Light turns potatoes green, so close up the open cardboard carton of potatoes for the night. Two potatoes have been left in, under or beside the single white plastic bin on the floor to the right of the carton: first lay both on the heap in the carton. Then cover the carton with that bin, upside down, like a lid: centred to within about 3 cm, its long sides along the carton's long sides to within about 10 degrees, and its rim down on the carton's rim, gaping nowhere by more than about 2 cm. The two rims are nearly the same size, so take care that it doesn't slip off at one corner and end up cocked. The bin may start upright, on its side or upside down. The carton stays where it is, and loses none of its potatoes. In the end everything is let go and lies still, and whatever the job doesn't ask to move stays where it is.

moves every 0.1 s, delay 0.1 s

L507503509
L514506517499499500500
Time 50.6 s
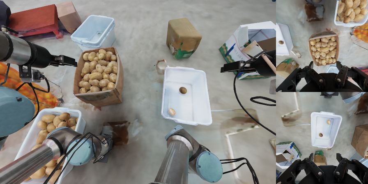C565 R596590320503587548400500506088 L413590333503587549400500505088

L527512534498497499500
L538518547497495499500
L551524561496494499500
L560530571495493498500
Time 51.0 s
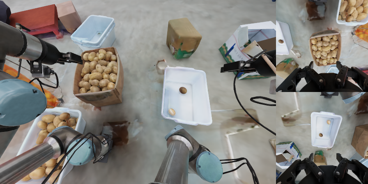C565 R596590320503587548400500506088 L420593342502588548400501502088

L567536576494492498500
L570540578494492498500
L573545577494491498500
L574548576494491498500
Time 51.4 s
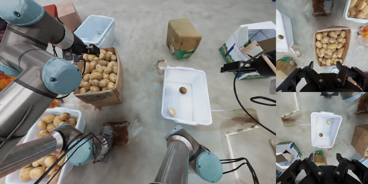C565 R596590320503587548400500506088 L435602360500590543400502496088

L575552573493490498500
L575555571493490498500
L575558569493490498500
L575561566493490498500
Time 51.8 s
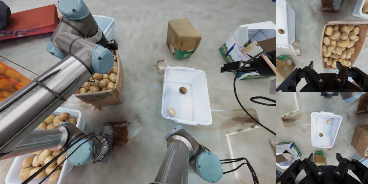C565 R596590320503587548400500506088 L451613376499592538401504488088

L575564563493490498500
L575567561492489498500
L576570558492489497500
L575573555492489497500
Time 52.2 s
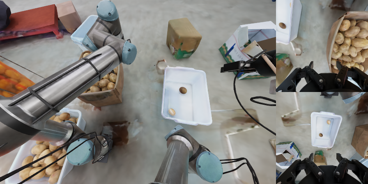C565 R596590320503587548400500506088 L471630393497595532402504478088

L575575552492489497500
L575577549492489497500
L575579546492488498500
L574581544492488498500
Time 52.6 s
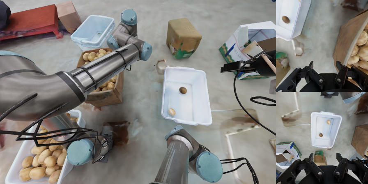C565 R596590320503587548400500506088 L488648406497597525405505469088

L576582540491488498500
L577582536491488497500
L582579530491488497500
L586576525491488497500
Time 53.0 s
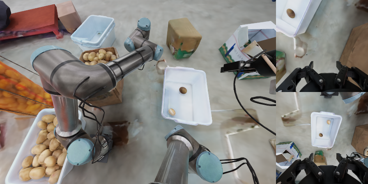C565 R596590320503587548400500506088 L507667415497598517409504459088

L591570517491488497500
L596565509491489498500
L601555497492489498500
L604547487492490498500
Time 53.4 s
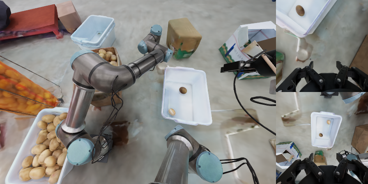C565 R596590320503587548400500506088 L529683420498599510413503450088

L606533473493490498500
L606521462494491498500
L602507450495493498500
L599496442495494499500
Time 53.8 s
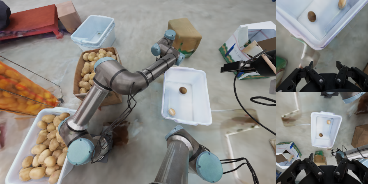C565 R596590320503587548400500506088 L554690413499600504417501444088

L593485434496495499500
L589476429497496499500
L583469425498497500500
L579463422
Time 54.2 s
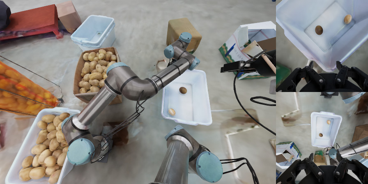C565 R596590320503587548400500506088 L574687400500600501420500441088

L575460421
L572458420
L564472427
L557487434499499500500
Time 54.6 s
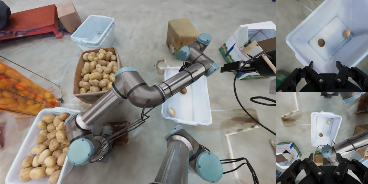C565 R596590320503587548400500506088 L593677382499600501420500440088

L543519450
L531547463
L519575477
L511595486
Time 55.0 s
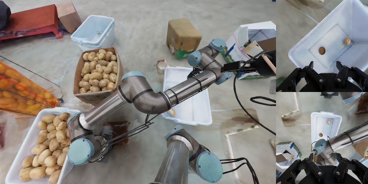C565 R596590320503587548400500506088 L605681368500600500421500439088

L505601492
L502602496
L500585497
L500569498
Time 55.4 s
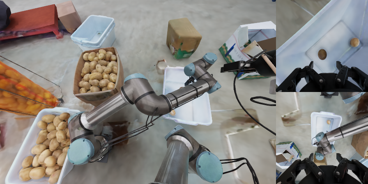C565 R596590320503587548400500506088 L606704367500600500421500439088

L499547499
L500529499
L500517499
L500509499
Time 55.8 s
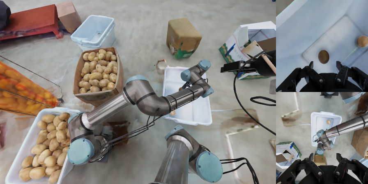C565 R596590320503587548400500506088 L606714366500600500421500439088

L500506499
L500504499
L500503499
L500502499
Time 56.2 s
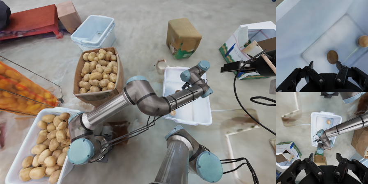C565 R596590320503587548400500506088 L606716366499600500421500439088

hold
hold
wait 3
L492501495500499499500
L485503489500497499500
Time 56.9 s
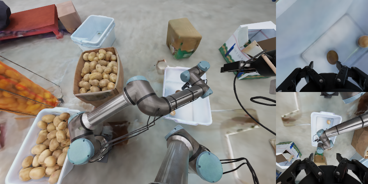C565 R596590320503587548400500506088 L606717366499600500421499439088

L473507481500494499500
L465511475501492499500
L469523478500493500500
L475533482500495500500
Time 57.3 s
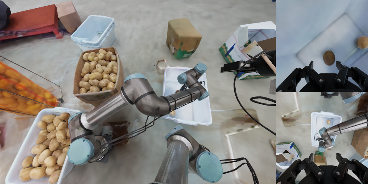C565 R596590320503587548400500506088 L599720361500600500424499435088

L484540489500497500500
L491545494
L496542497
L497542499
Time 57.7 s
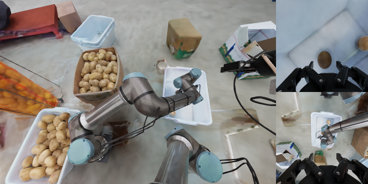C565 R596590320503587548400500506088 L596729359500600500426500433088

L499530500
L500519500
L501510500
L501504501
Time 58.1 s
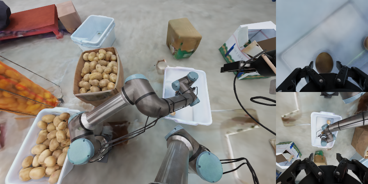C565 R596590320503587548400500506088 L595736358499600500426499433088

hold
hold
hold
hold
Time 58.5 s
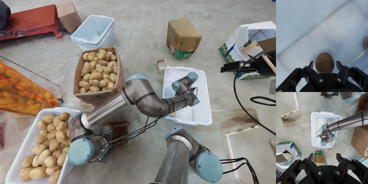C565 R596590320503587548400500506088 L595737359500600500426499433088

hold
L500499500500500500460
L500499500500500500460
L500499500500500500460
hold
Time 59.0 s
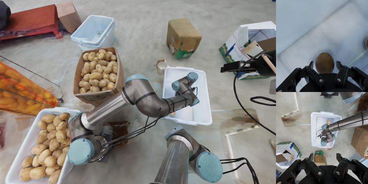C565 R596590320503587548400500506088 L596737359500600500426500433074

L500499500500500500460
L500499500500500500460
L500499500500500500460
L500499500500500500460
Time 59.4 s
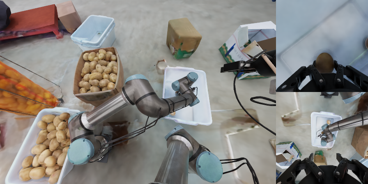C565 R596590320503587548400500506088 L595737358500600500426499433068

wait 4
L500490500
L500481500
L500459500
L499441500
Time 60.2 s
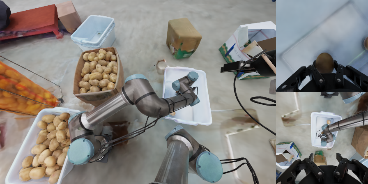C565 R596590320503587548400500506088 L596735359500600500426500433068

L499421500
L499407499
L497398500
L495393500
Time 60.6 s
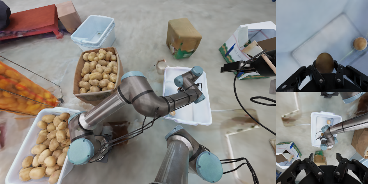C565 R596590320503587548400500506088 L596717359500600500426499433068

L482404501
L469416502
L447435503
L428451503
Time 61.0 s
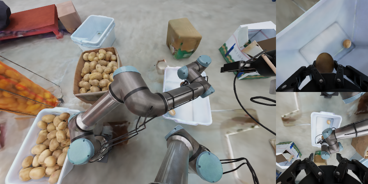C565 R596590320503587548400500506088 L591691359500600500426500433068

L413460504
L403464506
L397466506
L394466507
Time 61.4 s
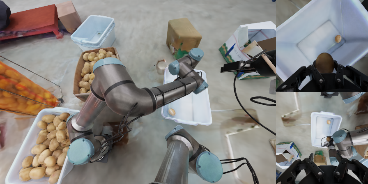C565 R596590320503587548400500506088 L573682360500600500426499433068

L393465508
L393465508
L393464509
L394463509
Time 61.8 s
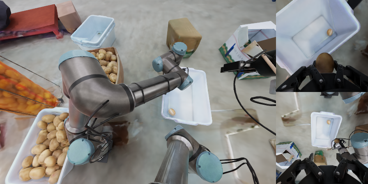C565 R596590320503587548400500506088 L544672362500600500426499433068

R498509499498498500500 L394462510
R495517498497496499500 L394461510
R489538495493492498500 L394461511
R484555492491489498500 L395460511
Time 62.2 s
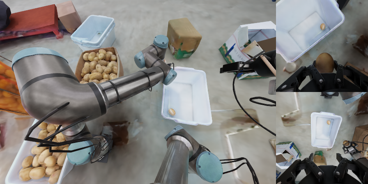C565 R595593320502588547400501504088 L519663364500600500426500433068

R479573490487485497500 L395460512
R474586488485482496500 L396459512
R471595486483480496500 L395460512
R469600486482478496500 L395461512
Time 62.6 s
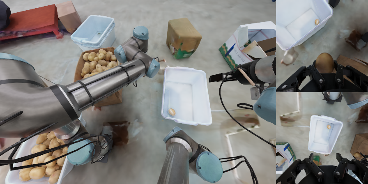C565 R590610317499593537400503491088 L494652367500600500426500433068

R467603485482478496500 L394463512
R466603485482477495500 L393464512
R466604486481477495500 L392467512
R465604487481477495500 L392469512
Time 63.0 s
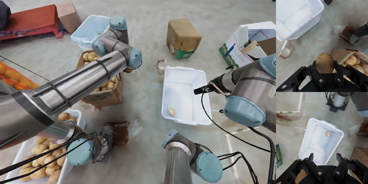C565 R583632315497597525403504474088 L471644370500600500426500433068

R466600489481477495500 L391473511
R467596490481478495500 L391474512
R473594492485482496500 L390477512
R479592494488486497500 L389480512
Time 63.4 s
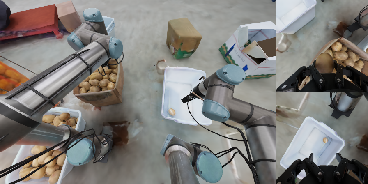C565 R574659312499600507411502454088 L442637373500600500426500433068

R486596496492491498500 L389485512
R492600497495494499500 L388488511
R495604497497497499500 L396496510
R497606497 L404504509
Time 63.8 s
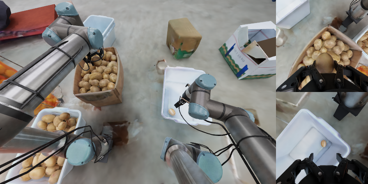C565 R571682312500600501415500448088 L415633376500600500426500433068

R498601496 L422525507
R498594496 L437544506
R499576496 L457555505
R499559497 L472562502
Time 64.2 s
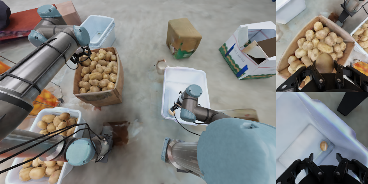C565 R571704312500600500415500447088 L399637377500600500426500433068

R499539497 L484555501
R499523498 L492546501
R499513498 L496532500
R500506499 L498521500
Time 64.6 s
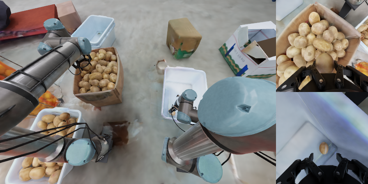C565 R571715311500600500415500447088 L394651378500600500426500433068

R500503499 L498513500
R500502499 L499508500
L499505500
L499503500
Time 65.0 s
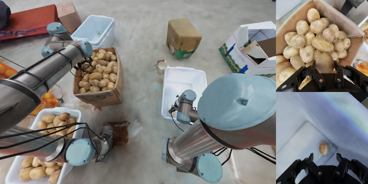C565 R571716311500600500415500447088 L393653378500600500426500433068

hold
hold
hold
hold
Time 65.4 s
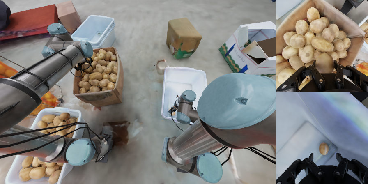C565 R571716311500600500415500447088 L393654378500600500426500433068

hold
R499502502496498498500 L500499500501500500519
R498505503493497495500 L500498500501500500519
R497513506488496492500 L500497500501500500519
R496520506484495489500 L500496500500500500519
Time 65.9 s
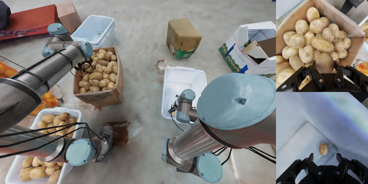C565 R570717311503600496416500446088 L393654378500600500426500433071

R498531503485496491500 L500488500500500500516
R500539500488496492500 L500481500
R503545497493498495500 L500466501
R504548495496499497500 L500454501
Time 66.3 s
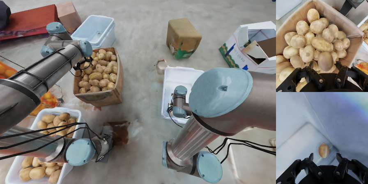C565 R570723312510598485418500443088 L393652378500600500426500433087

R505545494 L500453500
R504540494 L500457500
R504529496 L500469500
R503519498 L500480500
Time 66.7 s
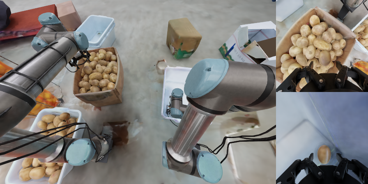C565 R571734310512598483418500443088 L393641378500600500426500433087

R502511499 L500489500
R501505500 L500494500
R500502501 L500497500
R500501501
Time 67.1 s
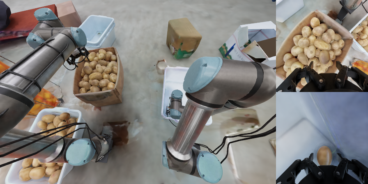C565 R571737310512598483418500443088 L393638378500600500426500433087

hold
hold
hold
hold
R500499500500500500460 L492497499500499498500
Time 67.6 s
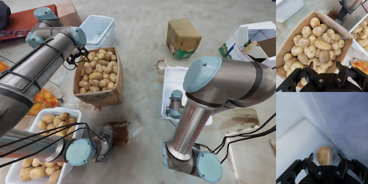C565 R572738310512598483418500443088 L393637378500600500426500433087

R500499500500500500460 L484494498500498497500
R499489501500500500460 L468488496500497494500
R498479502 L454483494500495492500
R496457505500500500460 L443479492499494491500
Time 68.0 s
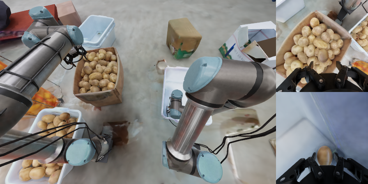C565 R571736310512598483418500443058 L388635377503600500427502432087

R495438506500500500460 L436477491499494490500
R493418509500500500460 L433476490499493490500
R492404510500500500460 L433475490499494489500
R489394512 L442479491500494491500
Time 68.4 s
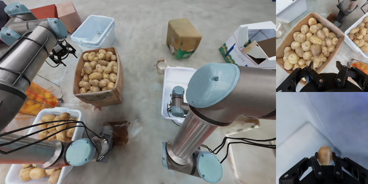C565 R570724312512598483418500443058 L375630375510600500431507428087

R487389513500499501490 L452483493500495492500
R475392516501498501490 L468489495500497495500
R464396519502496502490 L481494497500498496500
R449403523502495502490 L490497499
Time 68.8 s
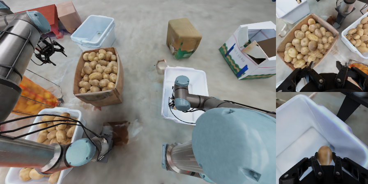C565 R567698315512598483418500442058 L362625373516599501434511426087

R437409526503494502490 L495500500
R428415529503493503490 L498501500
R422420530503493503490
R417425531503492503490
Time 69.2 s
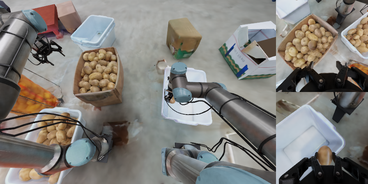C565 R551673323511598486422500438058 L360625373518598501435513425087

R414429532503492503490
R410434533503492503490
R407439534503492503490
R403445534503492503490
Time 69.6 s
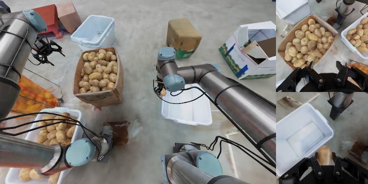C565 R530656330509599489426499433058 L360625373518598501435513425087

R401450535503492503490
R398456535503492503490
R396461535503492503490
R394467536503492504490
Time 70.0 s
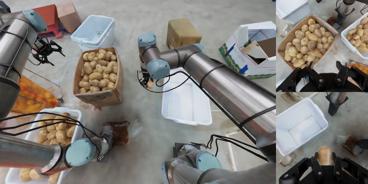C565 R506644339507599492431500428058 L360625373518598501435513425087

R393471536502492504490
R392475536502492503490
R391477536502493503490
R391481536503493503490
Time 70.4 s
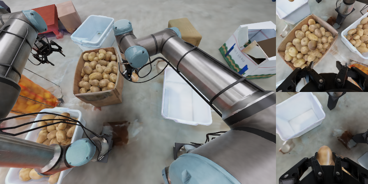C565 R484638347505600495435499424058 L361625373518598501435513425087

R390484536503493503490
R391488536503492503490
R391492535503492503490
R402498532502493503490
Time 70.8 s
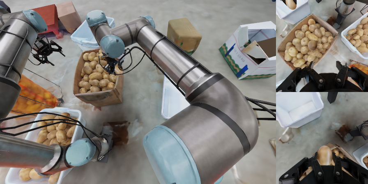C565 R458633356503600497440500420058 L361625373518598501435512425087

R413503528502494503490
R431524522502495502490
R447543517501496501490
R464556511
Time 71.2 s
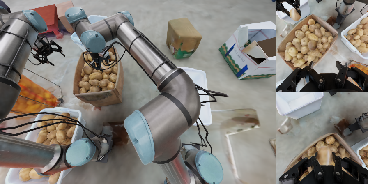C565 R435635363501600500445500417058 L361625373518598501435513425087

R477563507
R487556504
R494549502
R497534501
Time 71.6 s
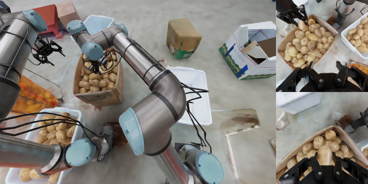C565 R429648365500600500446500416058 L361625373518598501435513425087

R499523500
R499514500
R499509500
R500506500
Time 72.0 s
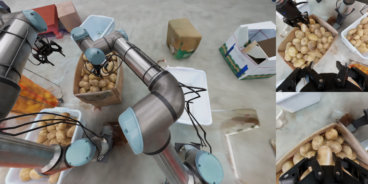C565 R429653365500600500446500416058 L361625373518598501435513425087

R500504500
R500503500
R500502500
hold
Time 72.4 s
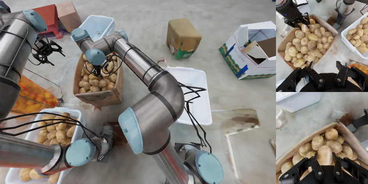C565 R429654365500600500446500416058 L361625373518598501435513425087

hold
hold
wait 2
R500499500500500501530 L500500500500500500460
R500498500500500501530 L500500500500500500460
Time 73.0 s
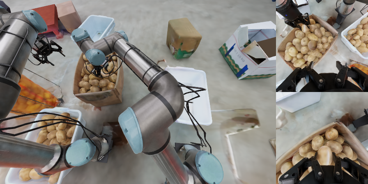C565 R429654365501600500446500416058 L361625373518598501435513425087

R500497500500500501530 L500500500500500500460
R500495500500500500530
R500485501501500500524 L500500500500500500460
R501477501500500500508 L500500500500500500460
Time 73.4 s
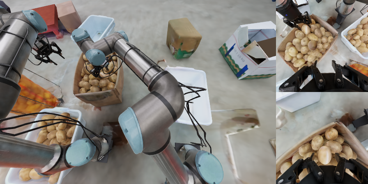C565 R429654365500600499446500416084 L361625373518598501435513425053

R505461500500502500500 L500500500500500500460
R510447499499503501500 L500500500500500500460
R527451496497508502500 L500500500500500500464
R542459494495513502500 L500500500500500500479
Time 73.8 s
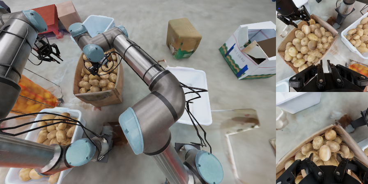C565 R430645364500600499445499417087 L361625373518598501435513425009

R563474490492519503500 L500500500500500500491
R581487487489524504500 L500500500500500500493
R594496485487529505500 L510500499
R602501483486532505500 L520501497500499499500
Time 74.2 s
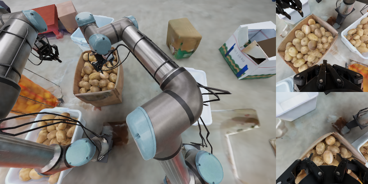C565 R443639363497600493434493425087 L361625373518598501435513425000

R606504482485534506500 L542502494499498497500
R608506481484535506500 L561503492500497495500
R609508481484536506500 L581505489499496494500
R609509481483536506500 L595507487500495493500
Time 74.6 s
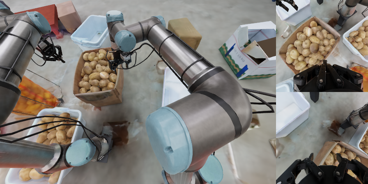C565 R469640359489598483417482447087 L369626372520598501436514424000

R609510481483537506500 L604510485500495492500
R609511481483537506500 L609512484500495492500
R609512481483538506500 L611514484500495492500
R609513481483538506500 L612515484499496492500
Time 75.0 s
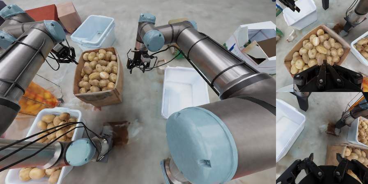C565 R498642355476593473406471482087 L396628369527596502441518421000

R608514481482539507500 L613517483499496493500
R608514481482539507500 L613518483499496493500
R608515481482540507500 L612520483500496493500
R608516481482540507500 L612521483500496494500
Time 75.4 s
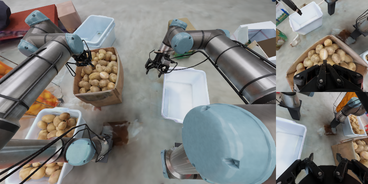C565 R525646351462587470408466518087 L423632365532595502445521419000

R608518482482540507500 L611523483500496494500
R607519482482540507500 L611525483500497494500
R607522482482539507500 L610529484500496494500
R606523482482539507500 L609532484499496493500
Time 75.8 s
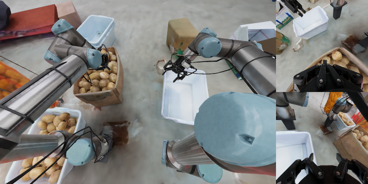C565 R548650347449581472419466548087 L447637362536593503448523418000

R606526483482538506500 L608537484499496492500
R606529483482538506500 L607541484499495492500
R605532483483537506500 L605546485499495491500
R605535483483536506500 L603550485499495491500
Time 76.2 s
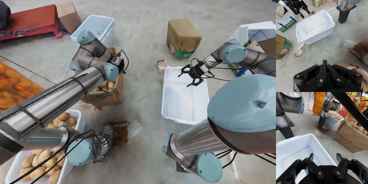C565 R574656344437575479441472575087 L473645359542591505453526416000

R604537483484535506500 L601554486499494490500
R603540483484534506500 L599558486499494489500
R602542483485534506500 L596562486499493489500
R602544485485533506500 L594565487499493488500
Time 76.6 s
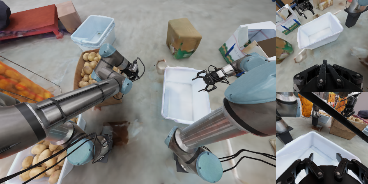C565 R602666339428569490471482594087 L501659356550586507460530413000

R601547485486532506500 L591568487499492487500
R601549485486531506500 L589571488499492487500
R594553486487529506500 L582578488500492485500
R588557487488527507500 L576583489500493484500
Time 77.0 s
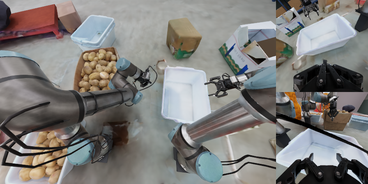C565 R626677336424564502497493600087 L523676354558581510469533411000

R567570490490521510500 L564592490501495481500
R548582493493517514500 L553598490502497479500
R525587496496511517500 L543596492503498478500
R507589499499507518500 L534593492503499478500
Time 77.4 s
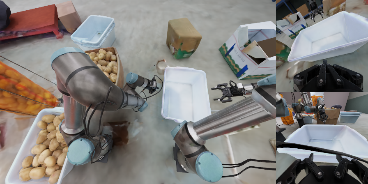C565 R640691334420559510513501599087 L537695353568572513478538410000

R498575500500503516500 L525577492503500482500
R494561501501502513500 L518561493502500486500
R495540501501501509500 L511541495502500491500
R496524500501500505500 L506525496501500494500
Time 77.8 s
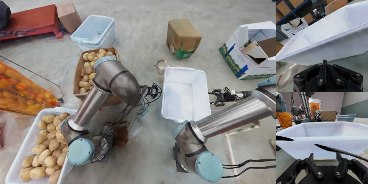C565 R641710334413548513517504598087 L544714351578560516484543411000

R498513500 L503514498500500497500
R499506500 L501507498
R500503500 L501504499
L500502499
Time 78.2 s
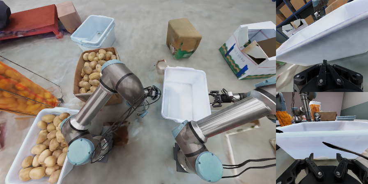C565 R640714334412545514517503598087 L545718351581557516486544411000

hold
hold
hold
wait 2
R498503500500500501460 L501502500501500499500
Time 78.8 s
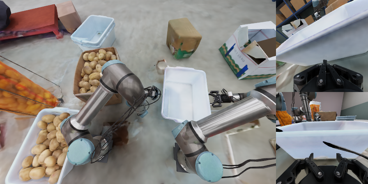C565 R640715334412545514517503599087 L545719351581557516486544411000

R496507501500500503460 L503504500
R491514502501500506460 L505508500501500496500
R487521503501500508490 L508512499501500495500
R484525503501500509460 L509514499501500494500
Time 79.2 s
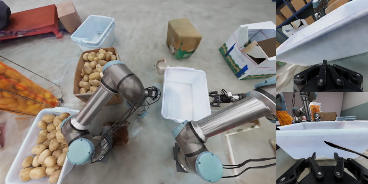C565 R639717335410542514517504599057 L546720351582555516487545412000

R482527503501500510460 L509515498501500493500
R484524503501500509460 L508513499501500494500
R487520503501500508460 L507511499501500495500
R488514503501500505466 L508508499501500497500
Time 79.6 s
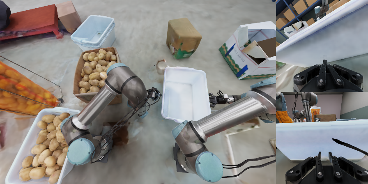C565 R635723335407535514517504599019 L548723350584551517489546412000

R488508503501500503481 L509504498
R489503502501500502492 L510501498
R489499502500500501493 L510498498
R489496501 L509496498
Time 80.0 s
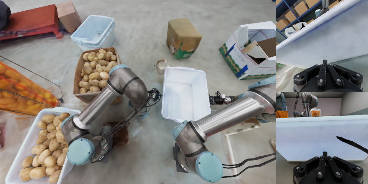C565 R633725336406532514516504599000 L550724350585549517490547412000

R490494501 L509494499
R492492502 L507492499
R494491502 L507490500
R495493501 L505492500
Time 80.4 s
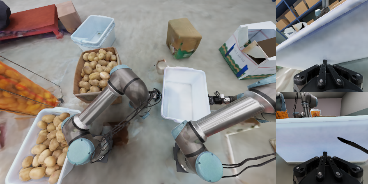C565 R631724336406532514516504599000 L551724350585550517490547412000

R496495501 L504493499
R496496500 L504495499
R497497500 L503495499
R497498500 L503496499
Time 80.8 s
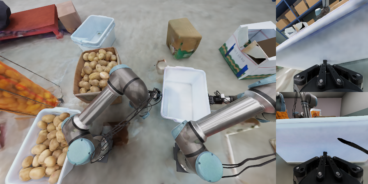C565 R631723336407533515517504599000 L552723350585550517490547412000

R497498500 L503496499
R497498500 L503496498
R497498500 L503496498
R497499500 L503496498
R497499500 L503496499
R497499500 L503496499
R497499500 L503496499
R497499500 L503496499
R497491500 L504488499
R497484501 L504481499
R497468502499500502500 L505466500499501498500
R498456504498500503500 L506454502497502497500
R500444507492500506500 L508442504491503495500
R502436510487500509500 L509433507486504493500
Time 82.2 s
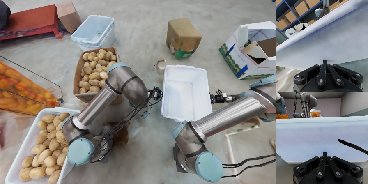C565 R631717337406532514517505598000 L552717350585550516490546412000

R504433514481500512500 L511430509479505491500
R505432516476500514500 L513430511473505489500
R506436518472501515500 L514433513469504488500
R506441518469501516500 L513438513467503487500
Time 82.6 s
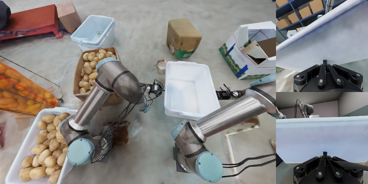C565 R633699340404525510516522596000 L554700353589545504490528405000

R505447518468502516500 L512443513465502487500
R503452518467503516500 L511447512465501487500
R502456517467503516500 L510452512465500488500
R501459517466504516500 L509456511465499488500
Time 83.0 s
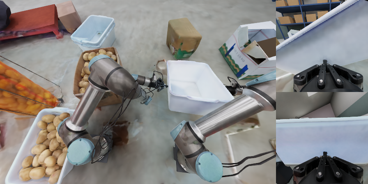C565 R635687344401515508514549586000 L557687357594534492491501400000

R499461516466505515500 L508461509464497489500
R499463515466505514500 L507463509464496489500
R497466514468505513500 L506466507466495490500
R496469513469505512500 L505469506468495490500
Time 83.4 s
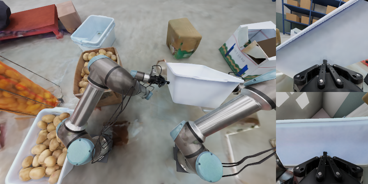C565 R636678348401505509510572569000 L558678359597522487493472404000

R495475511474504510500 L505475505474496492500
R495481509479504508500 L504480503479496494500
R495487506486502505500 L504486501486498496500
R495492504491501503500 L504491500492499497500
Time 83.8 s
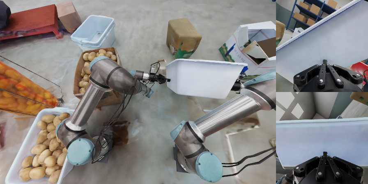C565 R636672350401500513507585552000 L558672361598513487495452412000

R495495502495500502500 L504495499496500498500
R495497501 L504497499
R495497501 L504498499
R495497501 L504499498
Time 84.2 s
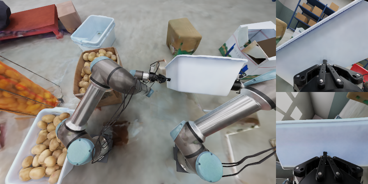C565 R636672351401499513506587549000 L558671361599511487494449414000

R495497501 L504499498
R495498501 L504499498
R495498501 L504499498
R495499501 L504499498
R495498501 L504499498
R495498501 L504499498
R495499501 L504499498
R495499501 L504499498
R495496502497501501500 L504497499496499499500
R495493503493501502500 L503494500493498499500
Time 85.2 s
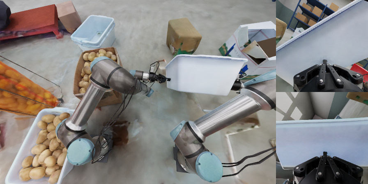C565 R636671351401499513506587548000 L558671361599510487494449414000

R494487504487503504500 L502488501486496497500
R494482506481504505500 L502484502481494496500
R493478507476506506500 L501479503475493495500
R492475508472507507500 L500477503472491494500
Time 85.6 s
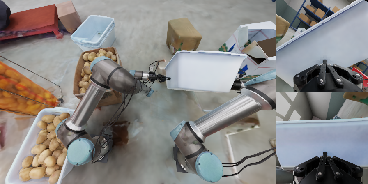C565 R636669352401498516505592538000 L558668362599507490496439421000

R491474508469507507500 L498475503469490494500
R490473508468508506500 L497474502468489494500
R488473507467508506500 L495473501467488495500
R487474507467508505500 L493472501467488495500
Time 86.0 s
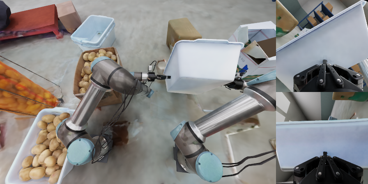C565 R634663354403498523501599513000 L557663363600500499500421439000

R486474506467508504500 L492472500467487496500
R486474505467508504500 L490473500467487497500
R485475505466508503500 L488473499467487498500
R484475504466508502500 L487473499467486499500
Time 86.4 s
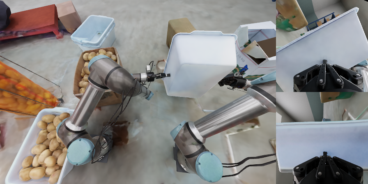C565 R632658355404502529499599488000 L554658364600499509502408460000

R482475504466508501500 L485474499468486500500
R481475504466508500500 L484474498468486500500
R479475503466508500500 L482475498468486501500
R478475503466507499500 L481475497467486502500
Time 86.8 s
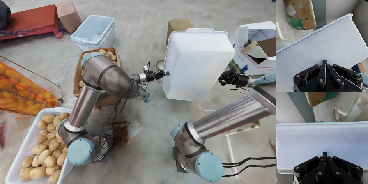C565 R629652356407511534496592461000 L551652364598502521505401487000

R477476503466507498500 L480475497467486503500
R475476502466506498500 L478475496467486504500
R474476502465506497500 L477475496467487505500
R472476502465506496500 L475475496467487506500
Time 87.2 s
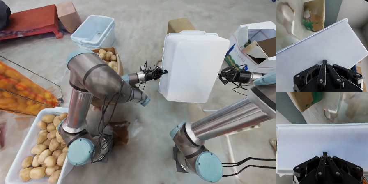C565 R624646357409522535494577437000 L546646364595512530507402516000

R471475502465505496500 L473474495467488506500
R469475502465504495500 L471474495467489507500
R467475502465503494500 L469474495467489507500
R464475502465503494500 L467474495467490507500
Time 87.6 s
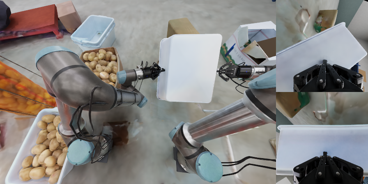C565 R617640357412537530494553415000 L538640363589528535509412547000

R462474503465502493500 L464473496467491507500
R459473505465501493500 L462473496467491507500
R455472508465500492500 L457471497467493506500
R450471510465499492500 L453470498466494505500
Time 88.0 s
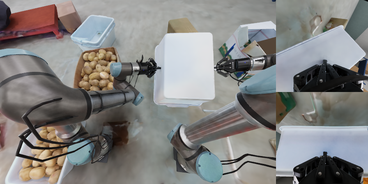C565 R610635358414547520495530405000 L531635363585541533509427567000

R448473514469498492500 L452471501470495503500
R448474517474497493500 L452472504475495502500
R455480517482497495500 L460478505482496500500
R463486516488497497500 L468483505489497500500
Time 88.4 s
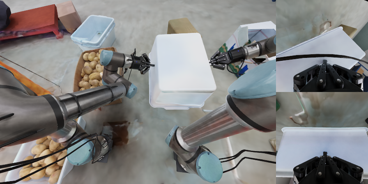C565 R597628362418557503497502400000 L518629364582552525507448585000

R474492511493497499500 L480488503494498499500
R483495507496498500500 L488492502497499499500
R489497503 L495494501
R493498501 L499495500
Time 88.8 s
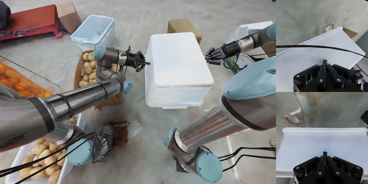C565 R592626364419558499499497400000 L513627365581553523506453588000

R495499500 L500495499
R496499500 L501495499
R496499500 L502496499
R496499500 L502496499
R496499500 L502496499
R496499500 L502496499
R496499500 L502496499
R496500500 L502496499
R496500500 L502496499
R496500500 L502496499
R496499500 L502496499
R494493500 L499489499
R491486500 L496483499
R482473501 L488470500
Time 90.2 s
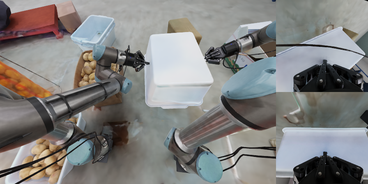C565 R592625365419558498500496400000 L512626365581553523505454588000

R474462502 L480460501
R459456505 L465455503
R445455507 L452454504501500500500
R431460510501499500500 L438459506
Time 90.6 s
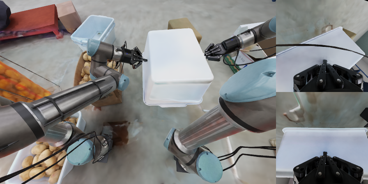C565 R585617366419558498500496400000 L505617366581553523505454588000

R420466512 L428465507501499499500
R412472514501498500500 L420470508502499499500
R407476515 L416474508502498499500
R404479515501497500500 L413477509
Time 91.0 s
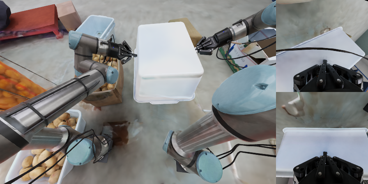C565 R570610368419559498500497400000 L490611367581553525504453588000

R403480515 L412479508
R403481514501497500500 L412480508502499499500
R403482514 L412481508502498499500
R404484514501497501500 L413482508
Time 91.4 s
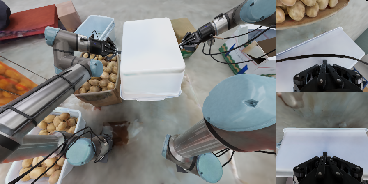C565 R545605373419559496503498400000 L465606370580553527502452588000

R404485514 L413483509
R405486514 L414485509502498499500
R405487514501498501500 L414486509
R405489514501498500500 L415489509
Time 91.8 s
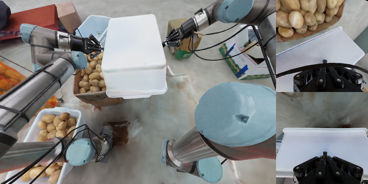C565 R526602376419559496504498400000 L447603372580553529501451587000

R406490514501497500500 L415490509501498499500
R406491514502497500500 L416491509
R407492514502497501500 L416493508501498499500
R407494514502497501500 L417494508
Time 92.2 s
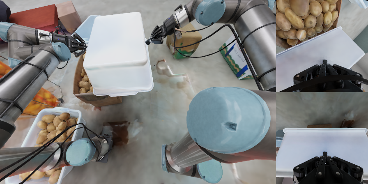C565 R505600380420560495506499400000 L425601375579553530499451587000

R408495514501497501500 L418495508502498499500
R409496513 L418497509
R410497513501497501500 L419498509502498499500
R410499513 L420500509
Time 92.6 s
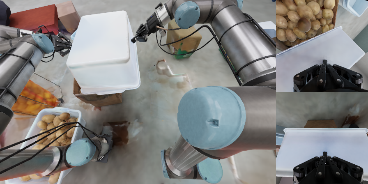C565 R484600384420560494508500400000 L405601377579552532498450587000

R411501513501497501500 L420501509502498499500
R414502512 L424503509
R417503511501497501500 L426504508
R428510509 L436511507502498499500
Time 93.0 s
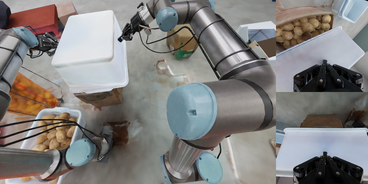C565 R462600388420559493510501400000 L383601379578552534496449586000

R437518507 L445518506
R452529504 L460529505
R464538502 L472538504
R476536500 L483536503
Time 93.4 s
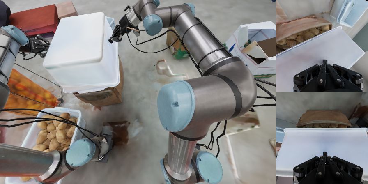C565 R449605391420559492511501401000 L370607380578551536494448585000

R484534498 L491533502
R490524497 L496524501
R493515497 L499515500
R494508497 L501508500
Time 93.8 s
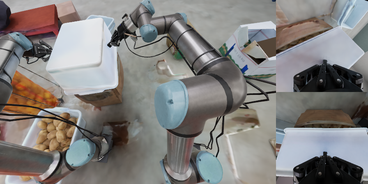C565 R446613391420559492511501401000 L367614380578551536494448585000

R495504497 L502503500
R495501497 L502501500
R496500497 L502500500
R496500497 L502500501
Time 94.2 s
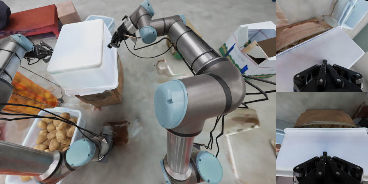C565 R446614391420559492511501401000 L367615380578551536494448585000

R496500497 L502500501
R496500497 L502500501
R496500497 L502500501
R496500497 L502499500
R496500497 L502499500
R496499497 L502499500
R496499497 L502499500
R498506495 L504505500
R500512493501500500500 L506512501500502499500
R501518492 L506518501
R502520492501501500500 L507522501
R502519494 L506522501
R501518495 L505521501
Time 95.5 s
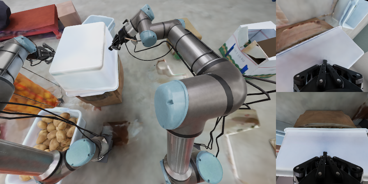C565 R447619390420560493510502401000 L368620380579551535495448585000

R500513496 L504515501
R499508497 L504510501
R502503498 L500505500
R505500499 L496503500
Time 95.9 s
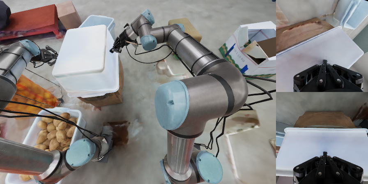C565 R447623389420560493510502401000 L368623380579550535495448585000

R509499499 L491502499
R513498500 L487501499
R513499501 L488500498
R509499500 L491500499
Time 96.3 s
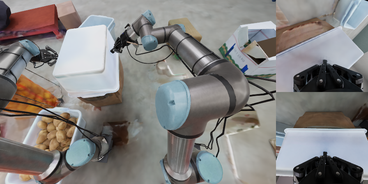C565 R449623389420560493510502401000 L366623380579550535495448585000

R506499500 L494501499
R503499500 L497501499
R502499499 L498501500
R501498499
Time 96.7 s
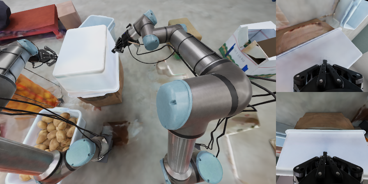C565 R451623390420560493510502401000 L365624380579550535495448585000

hold
hold
hold
hold
hold
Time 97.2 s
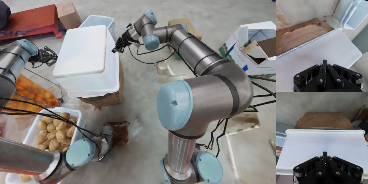C565 R451622389420559493510502401000 L365624380579550535495448585000

hold
R508494501500500500540 L492493499500500500540
R516487502500500500540 L484486498500500500540
R531475504500500500540 L469474496500500500540
R543464506500500500540 L457464495500500500540
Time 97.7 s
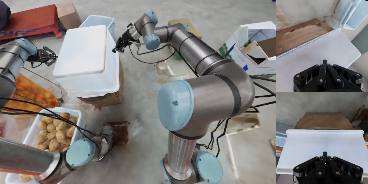C565 R453621389420559493510502401015 L362622380579550535495448585014

R543462506500500500540 L457463495500500500540
R540465505500500500540 L460466495500500500540
R529475503500500500540 L472476496500500500540
R518483502500500500540 L482485497500500500540
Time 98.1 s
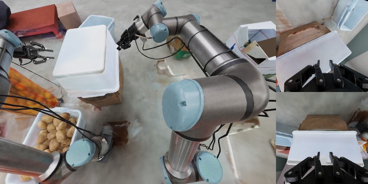C565 R463612391420559493510501401054 L352613379579550535495448585052

R510490501500500500534 L490492498500500500536
R505495501500500500518 L495496499500500500521
R502497501501500500508 L498498500500500500508
R501498501501500500507 L500500500500500500507
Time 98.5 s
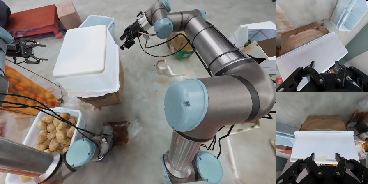C565 R466610391420559493510501401087 L350611378579550535495448585086

L502501500
L502502500
L502502500
L502501500
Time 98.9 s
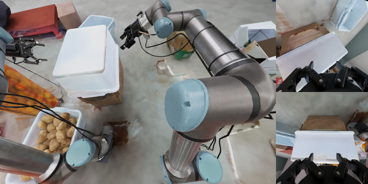C565 R466610391420559493510502401088 L349611378579550535495448585087

L502500500
L502499500
hold
hold
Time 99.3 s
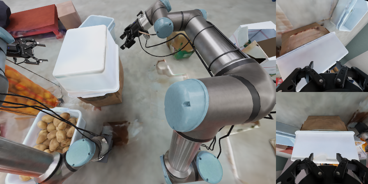C565 R466610391420560493510502401088 L350611378579550535495448585087

hold
hold
hold
hold
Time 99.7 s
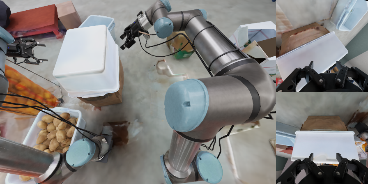C565 R466610391420560493510502401088 L350611378579550535495448585087

hold
hold
hold
hold
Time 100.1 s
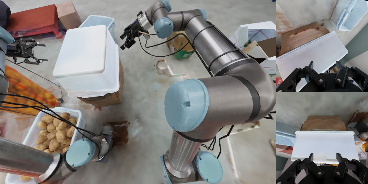C565 R466610391420560493510502401088 L350611378579550535495448585087

hold
hold
hold
hold
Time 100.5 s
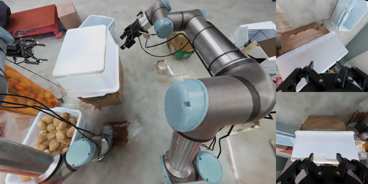C565 R466610391420560493510502401088 L350611378579550535495448585087

done
